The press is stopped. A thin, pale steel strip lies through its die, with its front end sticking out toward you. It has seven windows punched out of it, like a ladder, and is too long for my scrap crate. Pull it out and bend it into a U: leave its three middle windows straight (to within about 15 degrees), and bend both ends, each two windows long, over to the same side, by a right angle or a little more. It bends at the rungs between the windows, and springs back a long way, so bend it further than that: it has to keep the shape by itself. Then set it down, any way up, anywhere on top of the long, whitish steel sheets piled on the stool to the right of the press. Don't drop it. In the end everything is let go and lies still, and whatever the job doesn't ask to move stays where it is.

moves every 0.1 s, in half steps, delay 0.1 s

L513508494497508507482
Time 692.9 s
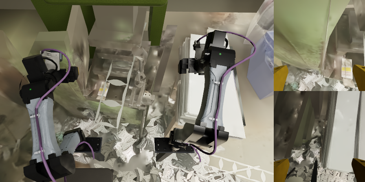C560 R569639364504586551600497496093 L420642365498555583600503501093

L524516490493518511482
L551538475488542526490
L575556462482562539500
L596568449480582548500
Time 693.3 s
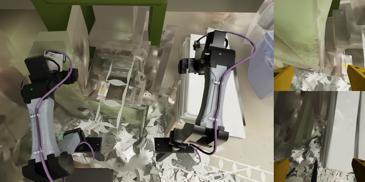C560 R569639364504586551600497496093 L422644365500557582600507495076

L601568443484594550500
L599568440487600551500
L598570438490606549500
L598566434493610545500
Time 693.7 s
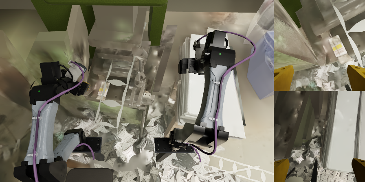C560 R569639364504586551600497496093 L438656358520569570580529448076

L594566432495610541500
L592562428499612536500
L588564426499612532500
L576556429499604524500
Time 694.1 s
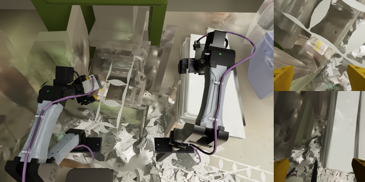C560 R569639364504586551600497496093 L451666350536577552535541416076

L565550434498594520500
L548538444497572511500
L537528453497554507500
L524516463496534500500
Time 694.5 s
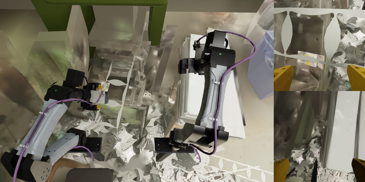C560 R569639364504586551600497496093 L459673343545582537492544411076

L517510471493522497500
L512508474491514496500
L513508475490510495500
L511508476490508495500
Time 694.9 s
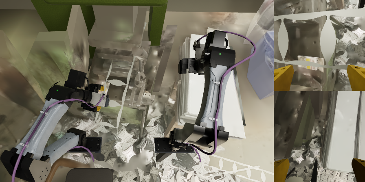C560 R569639364504586551600497496093 L461673342546582534484546412076

L511506476490508495500
L510506478491508496500
L507504484493506497500
L504502491
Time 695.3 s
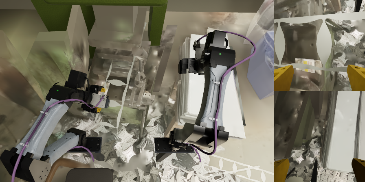C560 R569639364504586551600497496093 L462674340548582530482543412076

L502502496
hold
hold
hold
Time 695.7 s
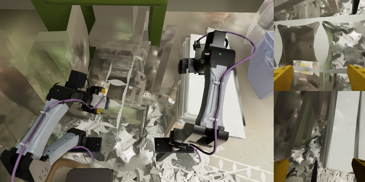C560 R569639364504586551600497496093 L462674339549582528481542411076

hold
L508512505500498500495
L517526508500500500495
L531546516
L539552532506496499500
L539554544511492498489
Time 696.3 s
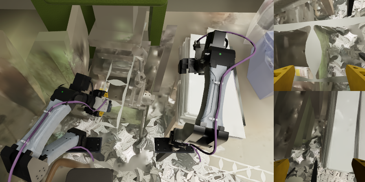C560 R569639364504586551600497496093 L466681336550584522477537410072

L537548555514488500489
L534538559518486498494
L533532560518486498500
L523518556519486497484
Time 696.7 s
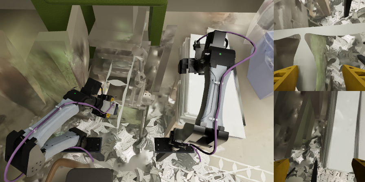C560 R569639364504586551600497496093 L472692338550585518475534409062

L516508551518488498484
L509496544518488498466
L505494537514490500474
L501494532513490501487
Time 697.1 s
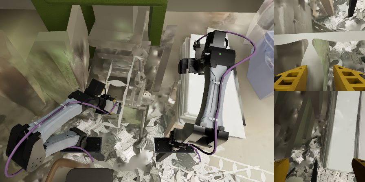C560 R569639364504586551600497496093 L474695341550584521477537410034

L499496529510490501500
R493500500502494499467 L498486520507490500500
R486500500502488499467 L500476512506492501500
R465500496506468494483 L503450486497492499500
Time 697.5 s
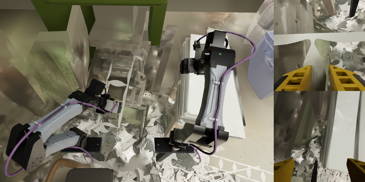C560 R569639364504586551600497496077 L474694341550583523478538410021

R443496496509450492500 L503422463490492499500
R414492490516426488500 L499388434481490496500
R397482489525412487500 L491372411473488495500
R390482486531402485500 L481378391466486498500
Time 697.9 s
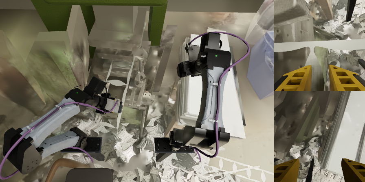C560 R564641364498587550599494513061 L477686337552583520479535409021

R387480486535398485500 L475388377460486499500
R387480486538398486500 L471400372455484500500
R387480486541396486500 L469404371455482500500
R392480483544400487500 L470412377457482499500
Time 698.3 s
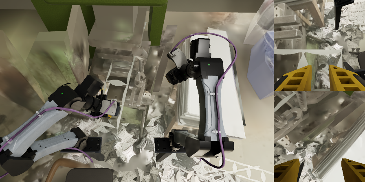C560 R546641360477581554578482560061 L477665320554584509482522404021

R395478479545402488500 L472416383461480498500
R404478478544410491500 L472428399466478498500
R411476478543418494500 L474436417471474499500
R421478479541426498500 L478446438478470502500
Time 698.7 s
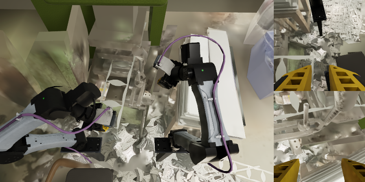C560 R533641357458575551543466584061 L476652300556582493481505402021

R426478476539432499500 L484450451482468502500
R430476475539436499500 L490452461487466499500
R431476473539438502500 L495454470489464497500
R431476470540436503500 L505454471490462495500
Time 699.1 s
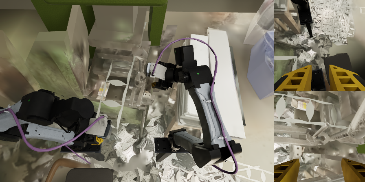C560 R523641354445569547515453587061 L473645286556582485482494402021

R430478468540436503500 L515454472490460495500
R423478461547428504500 L526452462489460493500
R416478456553422505500 L533450455487458491500
R413476448556416507500 L541450446488458489500
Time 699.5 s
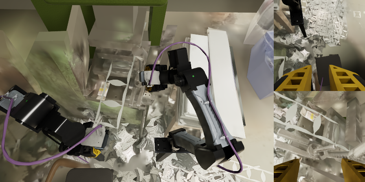C560 R514642351433564539488440579061 L474640275555582481486487402021

R411472445561414511500 L547452442489456486500
R420472448558422513500 L548458453490458485500
R431474451553430514500 L549464465492462484500
R449472461543446513500 L542468483493468485500
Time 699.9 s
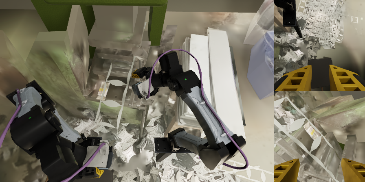C560 R502642345421556524463424554061 L479637261555582484496484401021

R463474467534458512500 L535464492494474483500
R475480475522472512500 L527464502494480483500
R483486480513480509500 L521468508497486483500
R489488483507486507500 L519472512498488485500
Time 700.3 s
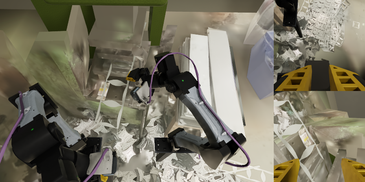C560 R498640342416551519458417536061 L481636258557582487503483402021

R491484482505488508500 L519472512498490485500
R491484482505488508500 L518472510498490485500
R491486482504488507500 L518472510499490484500
R493488485503490505500 L517474508499492487500
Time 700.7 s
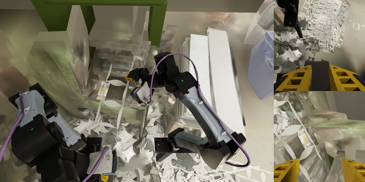C560 R497640342415549517458416533061 L482636258558581488505482402021

R495492489502494503500 L513482506499494491500
R499492494 L508490502499498494500
R500494496 L506496499
L503500498
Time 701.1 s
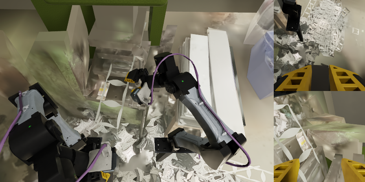C560 R496639340413548515458414531061 L483633259562578490507482402021

hold
hold
L497504499
L497504499
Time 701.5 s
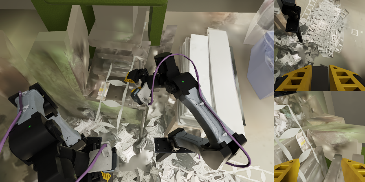C560 R496638340413547514458414530061 L484632259563577489507481402021

L498504501
L498504501
L498504501
L497504499
R504500507497504499500 L500512514507504503540
R508500509494508499500 L501518532511506507540
R516500518487518499500 L503536569521512511536
R526500526482526497500 L500546597527520516516
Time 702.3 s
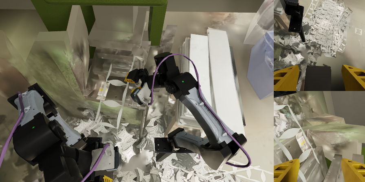C560 R496638340413547514459414531061 L485635262562579494508486401063

R533498534476536496500 L489556613529526520508
R541498538473540495500 L484558609527534521500
R542498537471544495500 L478562601525538522500
R545502538468546494500 L479562594522542519500
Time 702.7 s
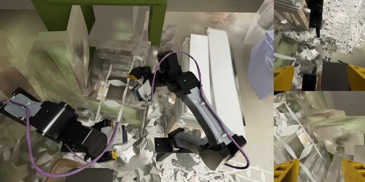C560 R499637343415548521463417541061 L485644285553585508510503401075

R545506538466546495500 L478560585518542514500
R546508540466546495500 L478558582516542511500
R546512540465546496500 L476554579516542507500
R546512540465546496500 L476552579515542502500
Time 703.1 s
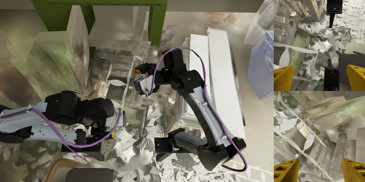C560 R504636347419551530471421554060 L481655303543589514505514401075

R548514539465548496500 L473550578517542497500
R548514539466548498500 L473548578517542494500
R548514539466548498500 L472544576521544489500
R548516539466548498500 L472540576526544486500
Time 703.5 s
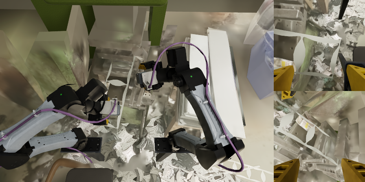C560 R510637352426555538484430570060 L471667323538590520498523403075

R542516537468544499500 L476532567528544485500
R540518534470540498500 L482522558532544483500
R534516528476532499500 L497508537527540483500
R528514522480526498500 L507500522521534484500
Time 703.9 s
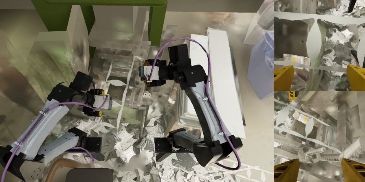C560 R514638356432559543495438578060 L462674335539588526491532406075

R523510514485520498500 L518490505515528486500
R519508512489516497500 L521490496508522486500
R516506511491514496500 L520490490501514487500
R516506511491512496500 L519492488499510487500
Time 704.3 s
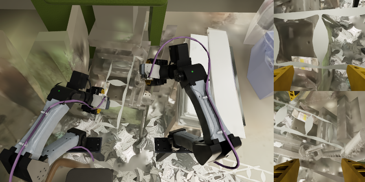C560 R515639358434561544501442581060 L461676340543585530482541411075

R516506511491512496500 L518492487497508488500
R515506509492512495500 L518492487497508488500
R513508509493510497500 L515494486495506489500
R509506504496506498500 L510496489497504492500
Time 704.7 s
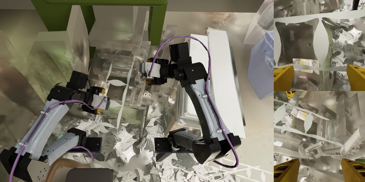C560 R516639359436562545503444583060 L462675339547584529480542411075

R504502502 L506498491497502495500
R501500502 L503500493
hold
hold
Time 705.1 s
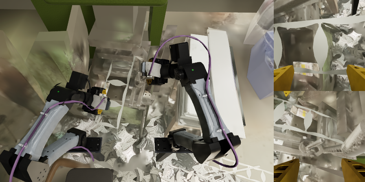C560 R517640359438564545505445583060 L463674338550582528480542412075

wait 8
L507514503498500501496
L514528508
L526546519500496500500
L537554533504496500500
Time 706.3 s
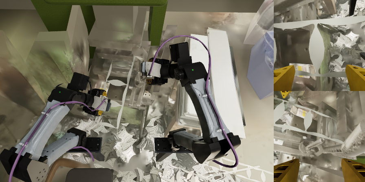C560 R517640359438564545505445583060 L464678337550583525479539410072

L541556547510492501500
L540552555512490500500
L537544559513490499500
L534536559515490498500
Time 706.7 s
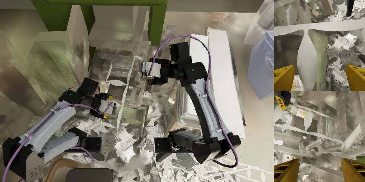C560 R517640359438564545505445583060 L469687337550584522478537410072

L528524553515492498500
L524512546515492498500
L516502540515494498500
L510500531513494499500
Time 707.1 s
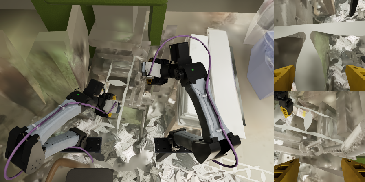C560 R517640359438564545505445583060 L473693341550584524480538410072

L507498526510494501460
L505498523508496502460
L505498523508496502468
L504498521508496502485
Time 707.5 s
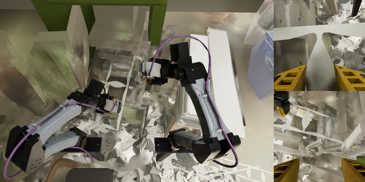C560 R517640359438564545505445583060 L474694342550583525481539410035

L504498521508496502486
L502496518507496500487
L500496514506498501487
L499496510
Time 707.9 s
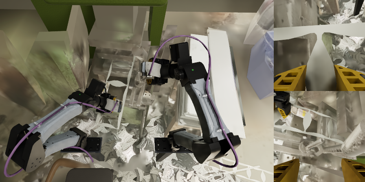C560 R517640359438564545505445583060 L474694344549583527481541411035

L499498506
L498496504
L499496503
hold
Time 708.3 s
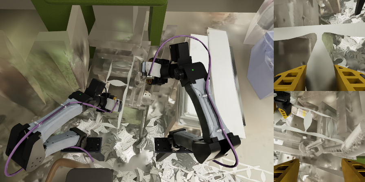C560 R517640359438564545505445583060 L474694344549583528481542411035

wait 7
R498500497500498500500 L503488493499500498490
R497498495503496501500 L502480485494500499490
R491496489507490500500 L503454460486498497490
R488494484509484499500 L503432434479498497490
R478494476513476499500 L500404403470496493490
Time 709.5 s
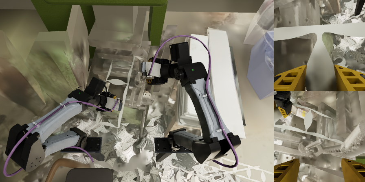C560 R517639359437563546503444583060 L475690343549583528482540410035

R472492466518470498500 L493390377461496494490
R464492461523464500500 L485390356454494494490
R465494459523464500500 L478394341447494495490
R465500459523462500500 L472404336443492496490
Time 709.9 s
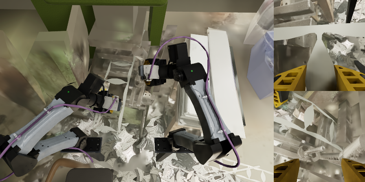C560 R513638357432560542493437577060 L477670330552583520485532407035

R465502459523462500500 L471408337443490496490
R468504464521464499500 L472424350446488496490
R470504464519468500500 L473438366451486498490
R474504467517472501500 L474452391460482499490
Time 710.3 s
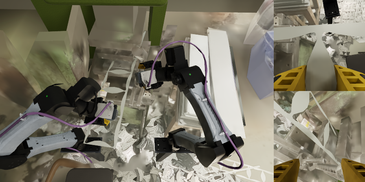C560 R508637353426556536480430568060 L476653308556583504486514402035

R477506467514474500500 L476460413466480502490
R481504470514476500500 L481464432473476503490
R482504471514478500500 L487466445478474502490
R482506471513478501500 L490470450479474501490
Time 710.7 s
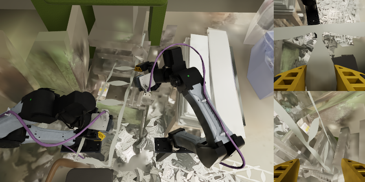C560 R505637350422554532473425560060 L475645292558581491485500401035

R481506470512478500500 L496472455482472502490
R481506470513476501500 L505474455482470502490
R480508468513476501500 L513474449485468502490
R478510464515472502500 L524472437486466500490
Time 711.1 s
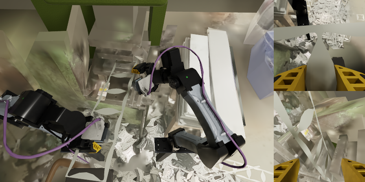C560 R503637348420552528468422553060 L474639282559579485487492401035

R474508459518468503500 L533468428485464498490
R473506458520468502500 L540474428486462497490
R474504459521468503500 L546480434491462496490
R482506464517474504500 L539488457492466495490
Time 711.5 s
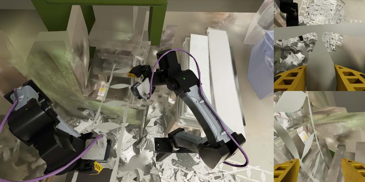C560 R498638344416549521461417541060 L479634264559579483494483402035

R489506471511480503500 L531492474494472494490
R495506477508486502500 L517492497496480493490
R497506481503490501500 L510488505497486492490
R498506482501494502500 L509492506500490493490
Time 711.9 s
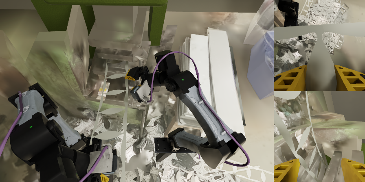C560 R497638342414547517460414532060 L483634258560579488504481402035

R498508482 L506496506501494494490
R498508482 L506498506502496496490
R500506486 L505498504502496496490
R500504493 L505498504
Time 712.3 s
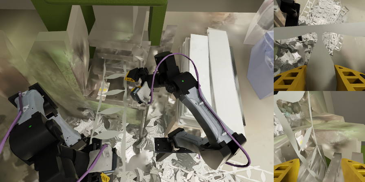C560 R496638341413547516459414531060 L483633259561578489506481402035

R501504497 L504498502
R501504497
hold
hold
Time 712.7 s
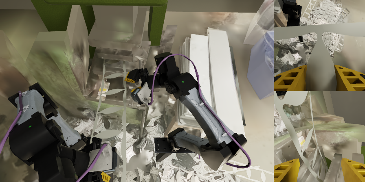C560 R496638340413547515459414531060 L484633259562578490508481402035

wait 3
R502514496499496506500
R505526492496492512500
R505546485490484525500
R505552485488476538500
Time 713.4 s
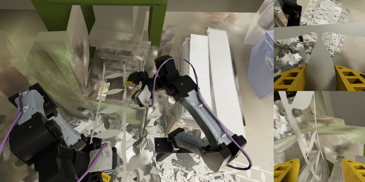C560 R497643338411545511461414532060 L484633259562578490508481402035

R491544482489470542500
R477524479492464543500
R462498481495464536500
R457492487493468530500
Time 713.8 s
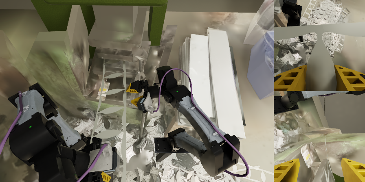C560 R496654335404529497471411534060 L484633259562578490508481402035

R450494489492474521490
R453498489491478515490
R464494495492486510479
R473496503492492505484
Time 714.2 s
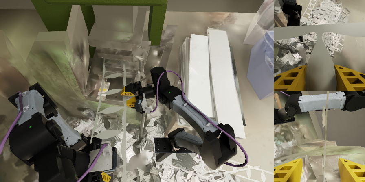C560 R490654332403519483476408532051 L484633259562578490508481402035

R484500505492498503460
R492506505492500498465
R494508506491502496484
R497508507491502496500
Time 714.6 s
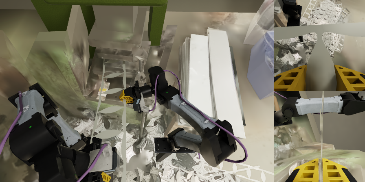C560 R487652332403516479478407530001 L484633259562578490508481402035

R497508507491502496500
R497510507491502496500
R497508507491502496500
R497508507493502497500
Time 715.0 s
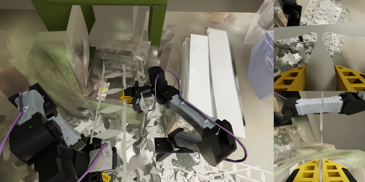C560 R486653332404516479478408532001 L484633259562578490508481402035

R499506506
R499504506
R500504504
R501504506
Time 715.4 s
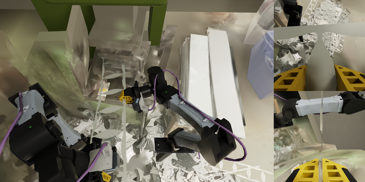C560 R486653332404516478478409534001 L484633259563577491509481402035

R500504504
R500504504
R500502504
R500502504
R500502504
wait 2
L499500498500504500522
L501500497500502500522
L499500498498500501516
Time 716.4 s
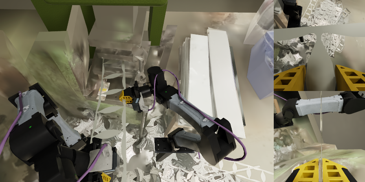C560 R486654332404516479477409535001 L484633259563577490507482402047

R501496497 L497504502
R501494494 L496504505498494504500
R501494494 L496504505497494502500
R500494481504500502499 L500502514495490503500
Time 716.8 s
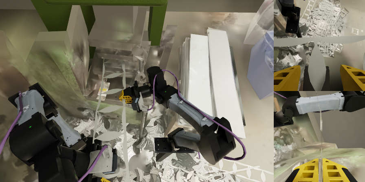C560 R486654333404517479477409535001 L484632259563577489505482402055

R499496468507500503499 L503500527492484503500
R495494432511504507499 L509492556483470503500
R492490401515504509499 L513484581473458503500
R490484383518506514499 L509476601468448501500
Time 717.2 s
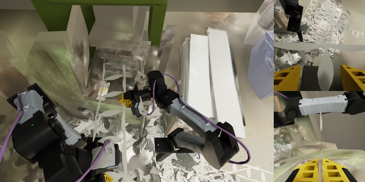C560 R486656326403517481477408531001 L486632263562578492514478403055

R491478388520512516499 L502470600466448498500
R489480408518518517499 L496472588467452497500
R489480426516522518499 L492478578472456496500
R490478447513526518499 L489484566475462497500
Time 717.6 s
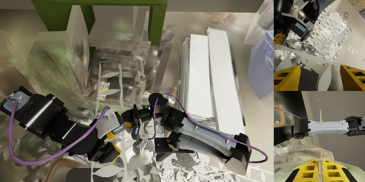C560 R485656303404515478481404519001 L489628279565576499541463417055

R490472457514526519500 L488486560476464496500
R490466461514528522500 L486486556478466495500
R489464464514528522500 L485484555480466494500
R491458463514528526500 L485482555481464493500
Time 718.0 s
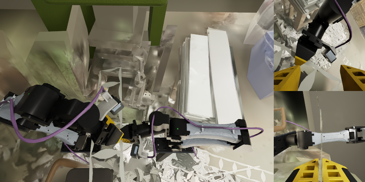C560 R484658290403515480482403513001 L489626289566575505556456430055

R490446466515530531500 L483482556481464493500
R489436460514530538500 L479484560480460491500
R485430453516528540500 L477484564480458491500
R494416442514524545500 L468480577478448488500
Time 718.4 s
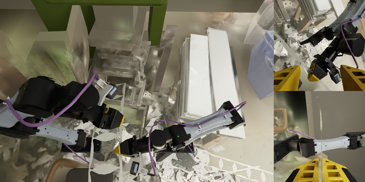C560 R484661275403516484483401503001 L488624301566573515569448450055

R505396436511520552500 L464474589476440484500
R524370452501512561500 L453472598474432481500
R537352472491506565500 L447472597475432478500
R551336506478500570500 L441474591476432477500
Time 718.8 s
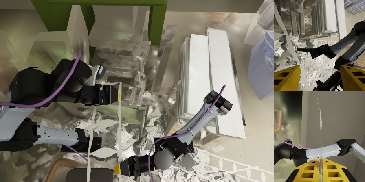C560 R485659260402507483495401488001 L482619319563570533577438483055

R564334519471494570500 L440476585475434475500
R577332537466488573500 L436474578479436473500
R586334543463484573500 L430474572482438471500
R586352543465482569500 L437480558484448475500
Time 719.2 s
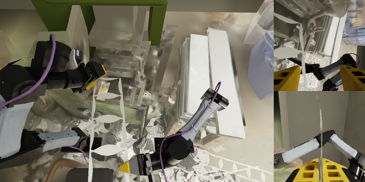C560 R492643262404480480521402496001 L470613335555564554566428519055

R584368537472480565500 L447484547485456476500
R570396525479482553500 L466488528488472481500
R558414520485486545500 L479494516490482485500
R542436511491490534500 L492500503492494491500
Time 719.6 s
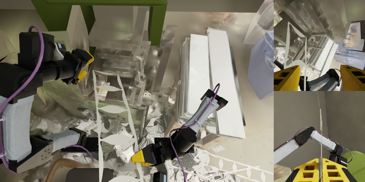C560 R501629267413456478542410511001 L460610344546561565551423537055

R534448509492494529500 L500504496494498494500
R530452510492496524500 L501504494495500496500
R528454511492496521500 L501508494493500497500
R526454512492496521500 L502508496493500497500
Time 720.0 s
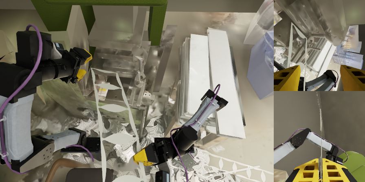C560 R503628267415453476546412512001 L459609345546561565548422539055

R525454510492496521500 L501508494493502497500
R524458511491496520500 L501508494
R519464512491498515500 L501506497
R515472512492500510500 L501506497
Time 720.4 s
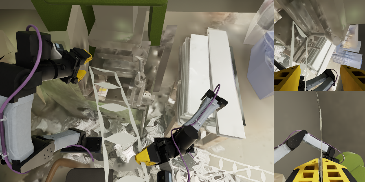C560 R505625267418448475550415514001 L459610344547561564547421540055

R508482509494500506500 L500504500
R503490505
R500496500
hold
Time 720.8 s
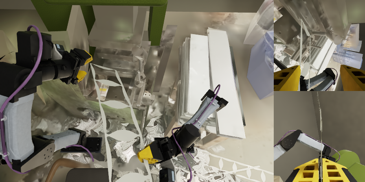C560 R506623268421444476554417516001 L460610344547562563547422541055

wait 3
L492510495503500501495
L486522492501498502495
L483546496
L485550495506502501500
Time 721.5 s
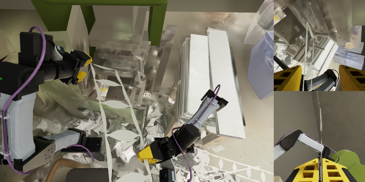C560 R506622268421444476554417516001 L458614345545565561547424545051

L500546512512504500500
L517538532516506499500
L533532553518506498500
L539528563518502498500
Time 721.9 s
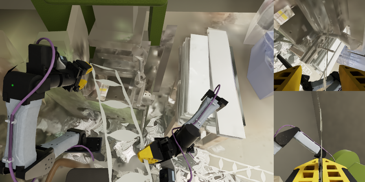C560 R506622268421444476554417516001 L457626344545568559548427548051

L529512557518498498470
L516498549519492497470
L505488537518490498464
L501490528513492499479
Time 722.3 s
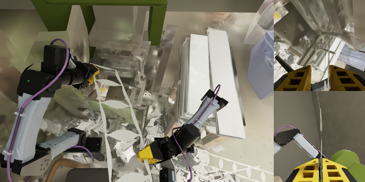C560 R506622268421444477554417516001 L462631350548566558549425545015

L498488520512492500493
L495492518510492501500
R499502498500498500500 L497478518517496504500
R501500497498496501500 L497464518525500506500
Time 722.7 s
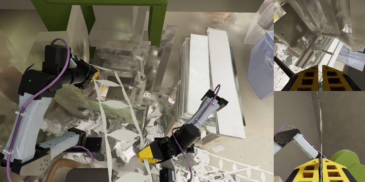C560 R506622268421444477554417516001 L463630351548565559548424544001

R503496493498488504500 L502426515543508513500
R504492491494482506500 L507390512562516520500
R506490487493476507500 L522356505580528526500
R506490487490474506500 L534348498585536530500
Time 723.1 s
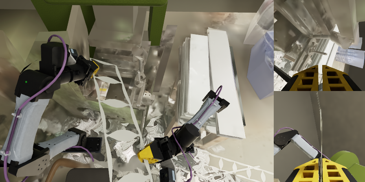C560 R506621267423442474555418517001 L465621352550555567553420527001

R508490490489472505500 L545352486586540531500
R508488495486472504500 L552356474587542533500
R511486498483472503500 L560366460586544536500
R510486501483472503500 L564376448584546537500
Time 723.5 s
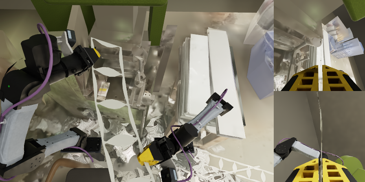C560 R506621265427441466555419523001 L470600349557535575563423488001

R507484507483472503500 L566392435581548539500
R507484512483474503500 L569408429579548540500
R510480520482474504500 L568430417576548542500
R512476523480474506500 L570450411574550546500
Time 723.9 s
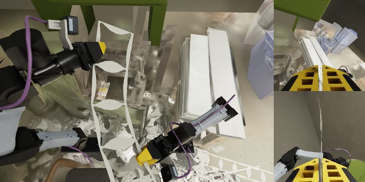C560 R505621265431441459550419531001 L480579338572511569565453440001

R514472529481476507500 L569470403572550547500
R518468533482478509500 L572490393571552550500
R524464535481480512500 L571514384569554554500
R528460534482482513500 L574532381568554556500
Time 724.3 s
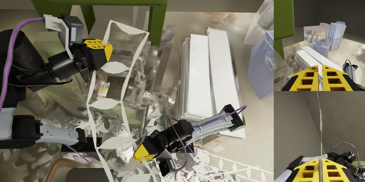C560 R503622267433443453544418536001 L488568323585499553553491416001

R533454534482486516500 L567556378565554558500
R539452532483488518500 L562574376563554559500
R542450530484488520500 L551588378562554561500
R541450528486490518500 L542592379559552557500
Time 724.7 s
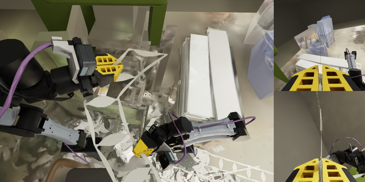C560 R503621271435443449541418540001 L496568307594502533531530410001

R537454524487492517500 L531592388552548552500
R533458519489494516500 L520588400546544547500
R529460517490496514500 L512574424533534538500
R526464515491498513500 L508560441524528530500
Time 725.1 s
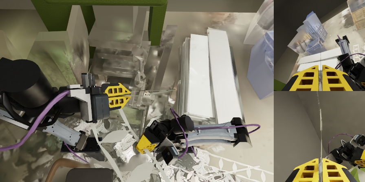C560 R506619273439441447541419542001 L500576293597515518506557418001

R522468512490500511500 L506546456514520522500
R519470512490500511500 L505536466506516517500
R516472511489502509500 L505530473502512515500
R515474512489502509500 L506526475500512512500
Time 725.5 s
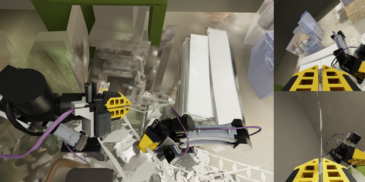C560 R507618273441440446541420543001 L500580290597520514498563423001

R512476511491504508500 L506526475500512512500
R512478511491504508500 L506526475500512512500
R509482511494506509500 L506524475499512510500
R506484510495506508500 L506520480498510508500
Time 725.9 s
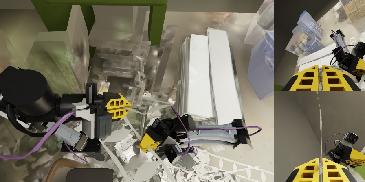C560 R508617273442439446541421546001 L500581289597522513496564423001

R505488508496506505500 L504514483499508506500
R504492507498504504500 L503510489498506504500
R501496506 L502506492
R498500504
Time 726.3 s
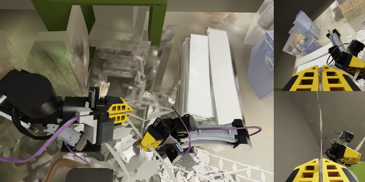C560 R509615274443437448543423546001 L501582287596524510492564424001

hold
hold
hold
R497502499
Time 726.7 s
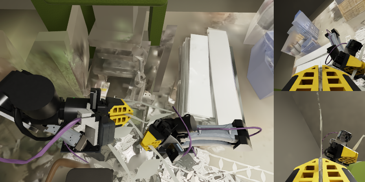C560 R509615275443436449545424546001 L501583287596526509490564424001

R497504499
R497504499
R497504499
R497504499
R497504499
R497506499506502501500 L504484514494490494500
R499510498511504503500 L508472528488482489500
R502518496522510510500 L505444561474462474500
R502528492534512512500 L504418592464444461500
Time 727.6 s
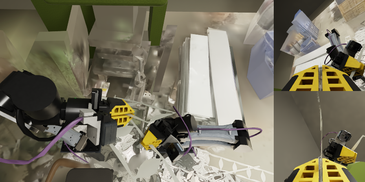C560 R509614275443435449547424544001 L502583287596525510492562422001

R503540489541514512500 L493406609459432450500
R503548486545514512500 L480402614458428444500
R499548484540510508500 L473422597465436451540
R498548485534506505500 L471436582471446457540
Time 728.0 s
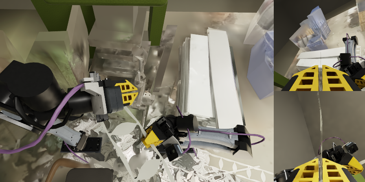C560 R511615276444439444557423527001 L504574297595513530521545413008

R493546485522500498500 L472454565484458470535
R484548489514496489500 L473464555492464479511
R473552491509494480500 L450464541499470484506
R468556494506494475500 L434466527500472486500
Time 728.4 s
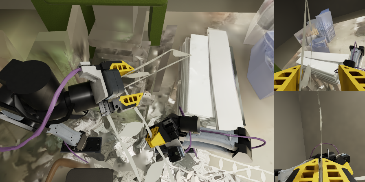C560 R515614274449438441568428516001 L504571300592508538533533412049

R462558496501492468500 L414466516501474487500
R458558498499490468500 L393466522501470487500
R459550507481482458500 L397464532501472487500
R460538516463474448500 L409466543503472489500
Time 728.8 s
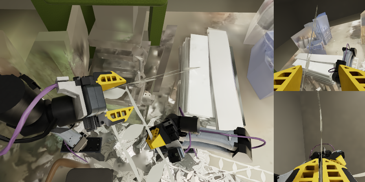C560 R515615273449440438568428514001 L500570291594505533529532410050

R472518520448464443500 L435466555503472489500
R482506523436460443500 L456464554504476488500
R482500528428456441500 L470460547506482487500
R480498532425454441500 L477458538505488485500
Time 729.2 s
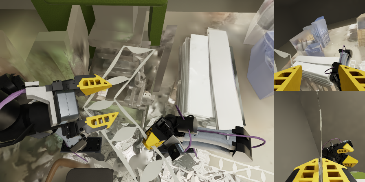C560 R512619275445442440549419534001 L493567287596501529527531409050

R480498536423454442500 L479452530507494484500
R478498540423456445500 L479450523505498482500
R466512555425464441500 L481444514508504479500
R452526566426468435500 L479440508511508476500
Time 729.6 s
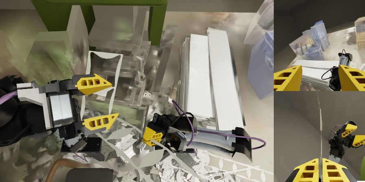C560 R510617279441437449516429568001 L493564285597496525525533409050

R432556587433480427500 L477430505512512471500
R421580599438486421500 L474422500515514467500
R429592590448486424500 L473422505514510465500
R445596570457484432500 L469426510512506466500
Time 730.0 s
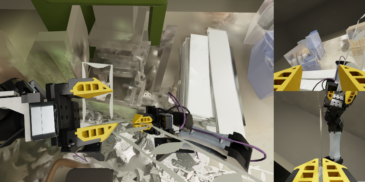C560 R501623295423445467497452588001 L494559278598486511516537408050

R468574536471482450499 L469436522508500471500
R483554515480482465500 L470446531506496475500
R494534494489484479499 L472456541503490482500
R499520487496486486500 L473464548500486486500
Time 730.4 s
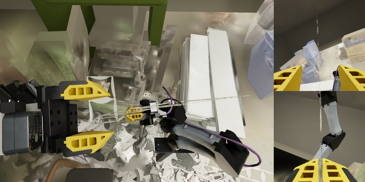C560 R494633305412460474486470594001 L493554274597476501511541409050

R502512485499488491500 L475470551498484489500
R503510486500490493500 L476474553496482490500
R503508486499492494500 L476476553497482492500
R503508489500492496500 L476476553497482492500
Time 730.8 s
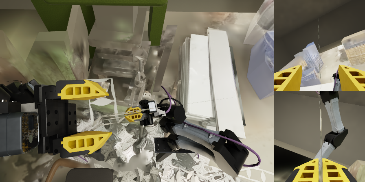C560 R494634304412462472482471594001 L493552273596473500511541409050

R502508492500494496500 L477480550496484493500
R500508493500496496500 L483486541495486496500
R503502493 L493494526497488499500
L502502511499492503500
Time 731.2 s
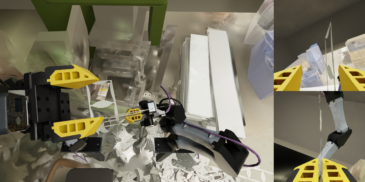C560 R494635303412464470479472594001 L489549279595469504517539409050

L507504500
L503502498
hold
hold
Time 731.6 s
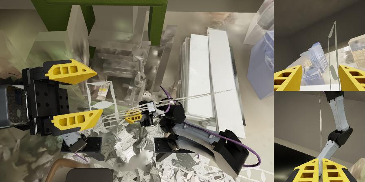C560 R494636303411465470478473594001 L489549281595470508520538410050

L503504493
L505504492
L505506492
L505506492
L505506492
L505506492
L505504492
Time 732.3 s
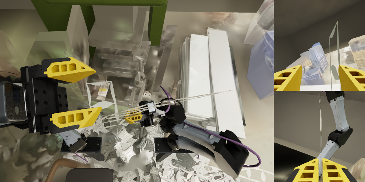C560 R494636303411465470478473594001 L488548281595469508520538409050

L504504495
hold
hold
hold
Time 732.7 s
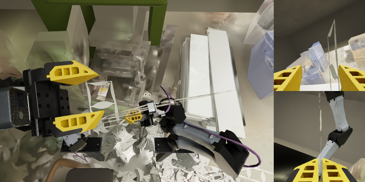C560 R494636303411465470478473594001 L489549280595471508519539410050

hold
hold
hold
hold
hold
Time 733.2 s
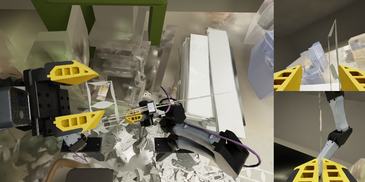C560 R494636303411465470479473594001 L489549281595471508519539410050

hold
hold
hold
hold
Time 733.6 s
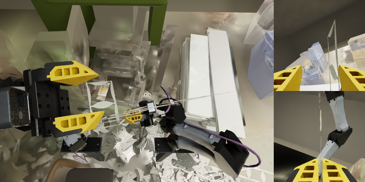C560 R494636303411465470479473594001 L489549280595470507519539410050

L502504492
L505508485501500497500
L522512467
L538514455501498494500
L548494467499498494500
L558482480497498492500
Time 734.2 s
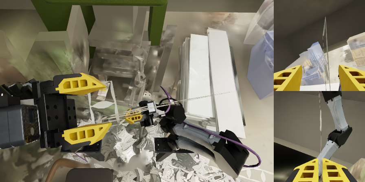C560 R494636303411465470479473594001 L492552277596471506518540410050

L564476486499500494500
L561476488497504495500
L541482486498508497470
L525486491498508497470
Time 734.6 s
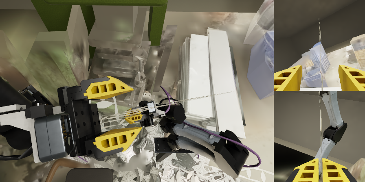C560 R494636303411465470479473594001 L504550274595469509522540411043

L509492492499508498464
L506494494499504498479
L505500492500504500494
L505500492
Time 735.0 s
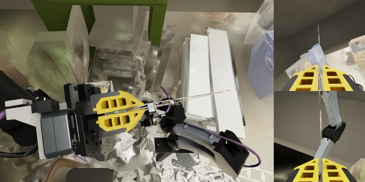C560 R494636303411465470479473594001 L506548274595468507520539410001

R500496500508502505500 L508498490494500499500
R501494497514504508500 L510496486487498499500
R501488494527508514500 L512492500464492492500
R503484493539512518500 L510486520442484487500
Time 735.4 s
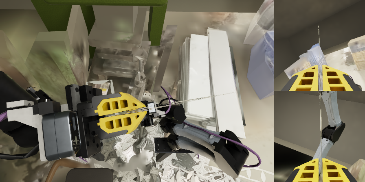C560 R494635303411464470481470593001 L507549273595469507519538409001

R505478492552516522500 L507484545417476481500
R506472491561520526500 L505488561402470479500
R511458495573526530500 L505506561397470479500
R518448498582532533500 L505524556396470480500
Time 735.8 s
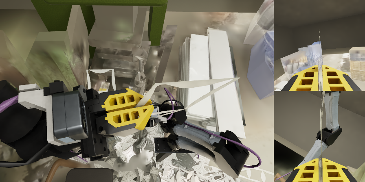C560 R495634303412463470490452587001 L508547275592468520526512404001

R523432507590538534500 L499550548406474486500
R530418510597542534500 L497572540414478490500
R536404513598544533500 L487594543421482495500
R537396510598542528500 L475610554427484501500
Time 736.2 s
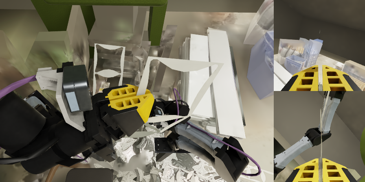C560 R497630306411462473512425565001 L509549280587472540531469410001

R539390499596538522500 L462622564433484502500
R540384489595536520500 L459630563441484504500
R541388474591528516500 L465630557452484506500
R539394461586522512500 L471622549461484510500
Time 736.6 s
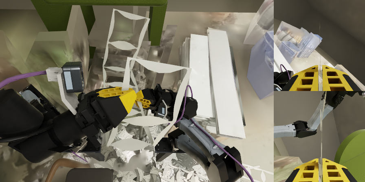C560 R502618315407466483530407522001 L502562288586483548527435428001

R529416460567514510500 L478596537473484510500
R522438460554508506500 L485576528483486511500
R515456464536502505500 L490556518492488510500
R511466469527500505500 L495542510499492510500
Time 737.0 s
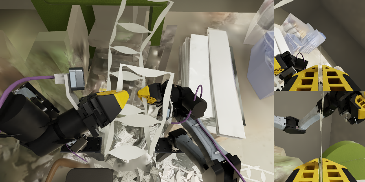C560 R506610314407469483533406493001 L498573294584491553529425441001

R508468471521498503500 L497532507502492511500
R507470474518498503500 L497528507504494510500
R507470474517498504500 L499526506505494511500
R506470475515498505500 L498526504506494510500
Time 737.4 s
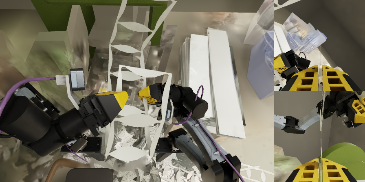C560 R506609313407469482533406489001 L498574294584492554529423443001

R506474480514498503500 L499522503506496510500
R505484485508498502500 L501518502505496508500
R502492492 L502512499504498507500
R500500496 L503508498505498504500
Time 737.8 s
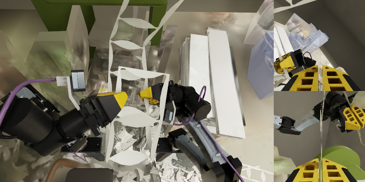C560 R507605310407469480535408482001 L497576295583493556532424443001

L503506498
L502504499
L503500498
hold
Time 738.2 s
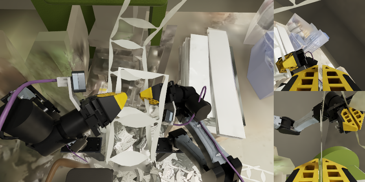C560 R507605310407469479535408481001 L497577295583494556533425443001

hold
hold
hold
hold
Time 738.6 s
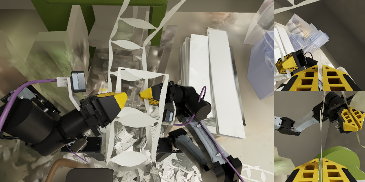C560 R507605310407469479535408482001 L497577295583493556533425442001

hold
hold
R500504504493502500500 L506484491508506502500
R500506507486502500500 L514470484518514503500
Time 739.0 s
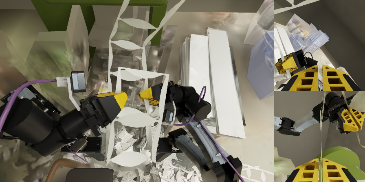C560 R507605310407469479535408482001 L497577295583493556533425442001

R503518517468504499500 L524438466543530504500
R504528526452508499500 L536410449564546505500
R505542537441510499500 L533404437575554500500
R505552546436512500500 L526412425581560497500
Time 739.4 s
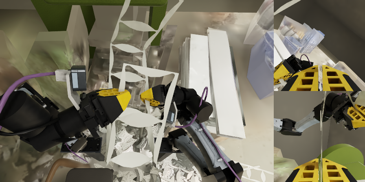C560 R508606309407468482534406493001 L500569292589486544527439426001

R501546551446512501500 L513440430569552497540
R500540549458512500500 L503454441553544495540
R498532546469510500500 L498466459532532494535
R498532546475510502500 L492468472514522491511
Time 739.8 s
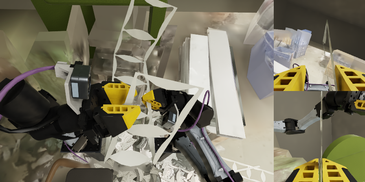C560 R509609309407466489533406509001 L504563284596479518511468406042

R497530544479510501500 L467472481503516489506
R499528543482512502500 L443474484497512488500
R503526550491522508500 L416486487494510487500
R510524557500530514500 L388490506489502486500
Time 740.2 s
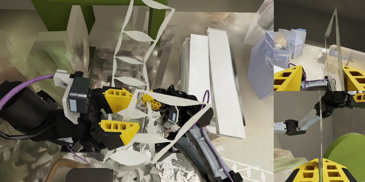C560 R509609309407466490533406512001 L504565279598480509505477403050

R528520575516550525500 L404474532482496483500
R544514586532568532500 L433456551477490482500
R565516601534586535500 L467450556473484484500
R582516604534596535500 L478458537476492484500
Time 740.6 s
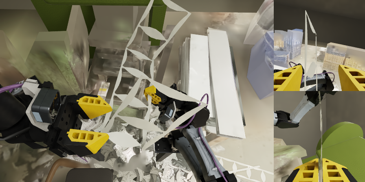C560 R511613318409459506542409506001 L491568276598480503500482402050

R603522612521602534500 L483464522477498486500
R618532617509604530500 L485464517477500486500
R633542615494604528500 L485464517477502486500
R642552609481600526500 L485468514480502487500
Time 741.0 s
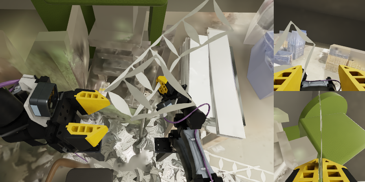C560 R526617337432443546551418474001 L490567279597479509505480402050

R649568605462594526500 L487472513484502489500
R654584602447588528500 L489478512487502491500
R648596593436576530500 L491486508492502495500
R641602586431568534500 L494490506493502497500
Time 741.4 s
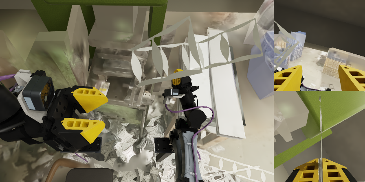C560 R548623350471445578549421463001 L489564280596475510503474404050

R623588572430556535500 L496494505
R608560555432548535500 L497496502
R591536544436538538500
R578528538438534541500
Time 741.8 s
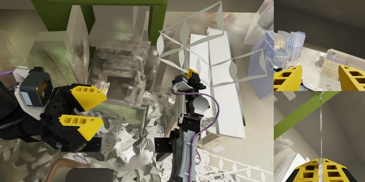C560 R566635361505477597556420478001 L488563281596474510503471404050

R563524536438528544500
R551518532439526545500
R542512530442524546500
R538510526444524547500
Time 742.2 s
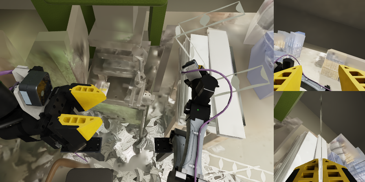C560 R576637367523514596572431493001 L488563281596474510502471404050

R531514528444526549500
R525520529442528551500
R523536533439532550500
R521556534436534552500
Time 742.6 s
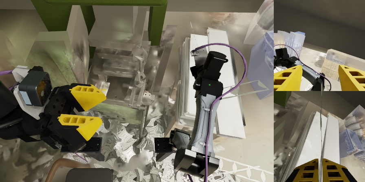C560 R582637373529550582587450500001 L488563281596474510502471404050

R522582531433540551500
R524598530430544551500
R523618528433546547500
R523628526433546544500
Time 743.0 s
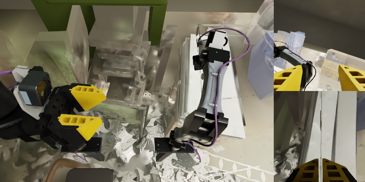C560 R586646380527578556595470495001 L488563281596474510502471404050

R521626518441540534500
R520618516447534528500
R514600508461524520500
R513586506469516515500
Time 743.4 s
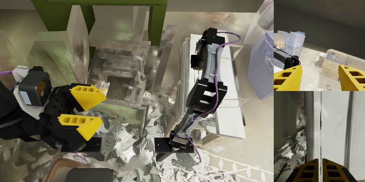C560 R589665386519595523597484483001 L488563281596474510502471404050

R511562498479510508500
R511544498485506507500
R510528496492504505500
R507522496492502505500
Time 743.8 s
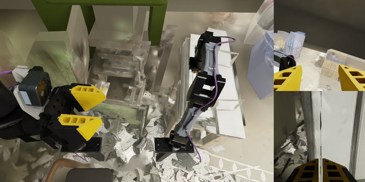C560 R590674388517598511597486478001 L488563281596474510502471404050

R507520496492502505500
R507520496492500505500
R507520496493500504500
R507522496492500505500
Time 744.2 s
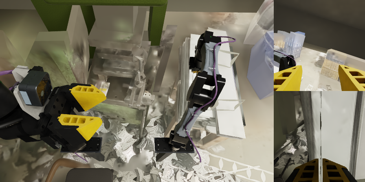C560 R590674388517598511596486477001 L488563281596474510502471404050

R506520494493500504500
R502514496495498503500
R498504497
R496504498
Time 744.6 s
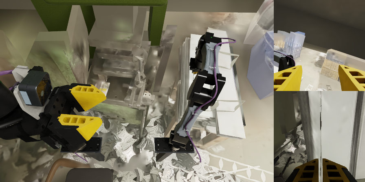C560 R592676387516598508596486476001 L488563281596474510502471404050

R496504498
R496504498
R496504498
R496504498
R496504498
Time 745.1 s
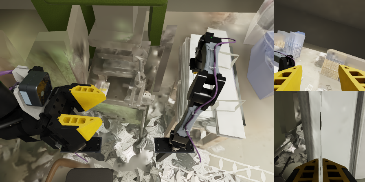C560 R592676387516598508596486477001 L488563281596474510502471404050

R496504498
R496504498
R496504498
R496504498499500503540
R498502497499500503540
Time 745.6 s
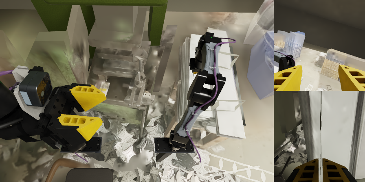C560 R591676387516598508597486478008 L488563281596474510502471404050

R499504498499502503529
R499504498498502501506
R497490495503500501500
R496478493507500500500
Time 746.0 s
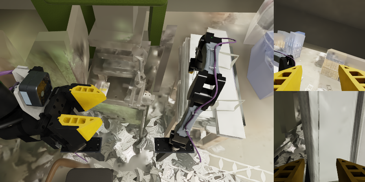C560 R592676387516598508596486478045 L488563281596474510502471404050

R491446482519498497500
R489412474533496493500
R483382466547494489500
R483366466560494486500
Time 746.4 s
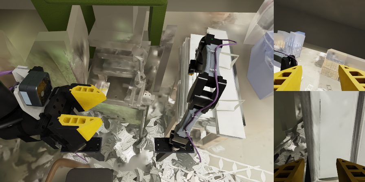C560 R590673382515598510597487478045 L488563281596474510502471404050

R484380470560494486500
R486398474555494487500
R492426491546494490500
R495442503537496491500
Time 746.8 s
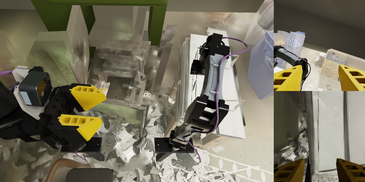C560 R586658372520593532596487477045 L488563281596474510502471404050

R501456516529496494500
R502466522525498494500
R503468524523498495500
R504468521520498494500
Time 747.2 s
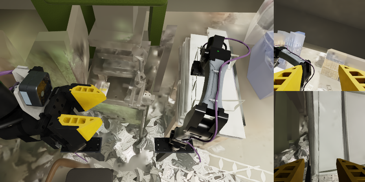C560 R586656371521590537597487477045 L488563281596474510502471404050

R503464519520498494500
R503464519520498494500
R503466517518500496500
R502474515514500496500
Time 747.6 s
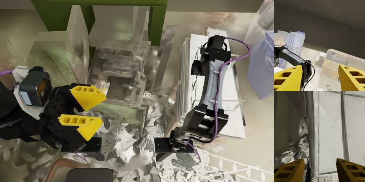C560 R586654372521589541597487477045 L488563281596474510502471404050

R502486511508500497500
R503492508
R500496504
R499496503
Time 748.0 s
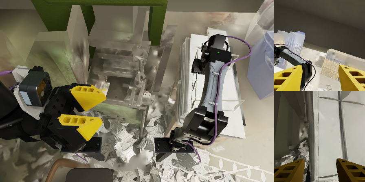C560 R586652373523586545596487477045 L488563281596474510502471404050

hold
hold
hold
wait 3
R502504499
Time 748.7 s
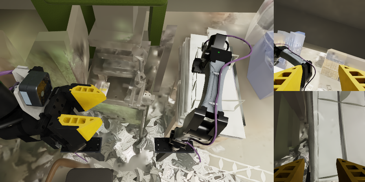C560 R586651374523586546596487477045 L488563281596474510502471404050

R502504499
R501504497
R499504498
R499504498
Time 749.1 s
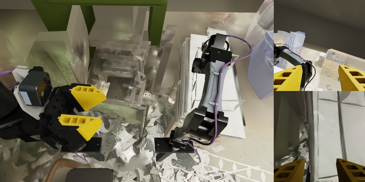C560 R586651374523586546596487477045 L488563281596474510502471404050

done
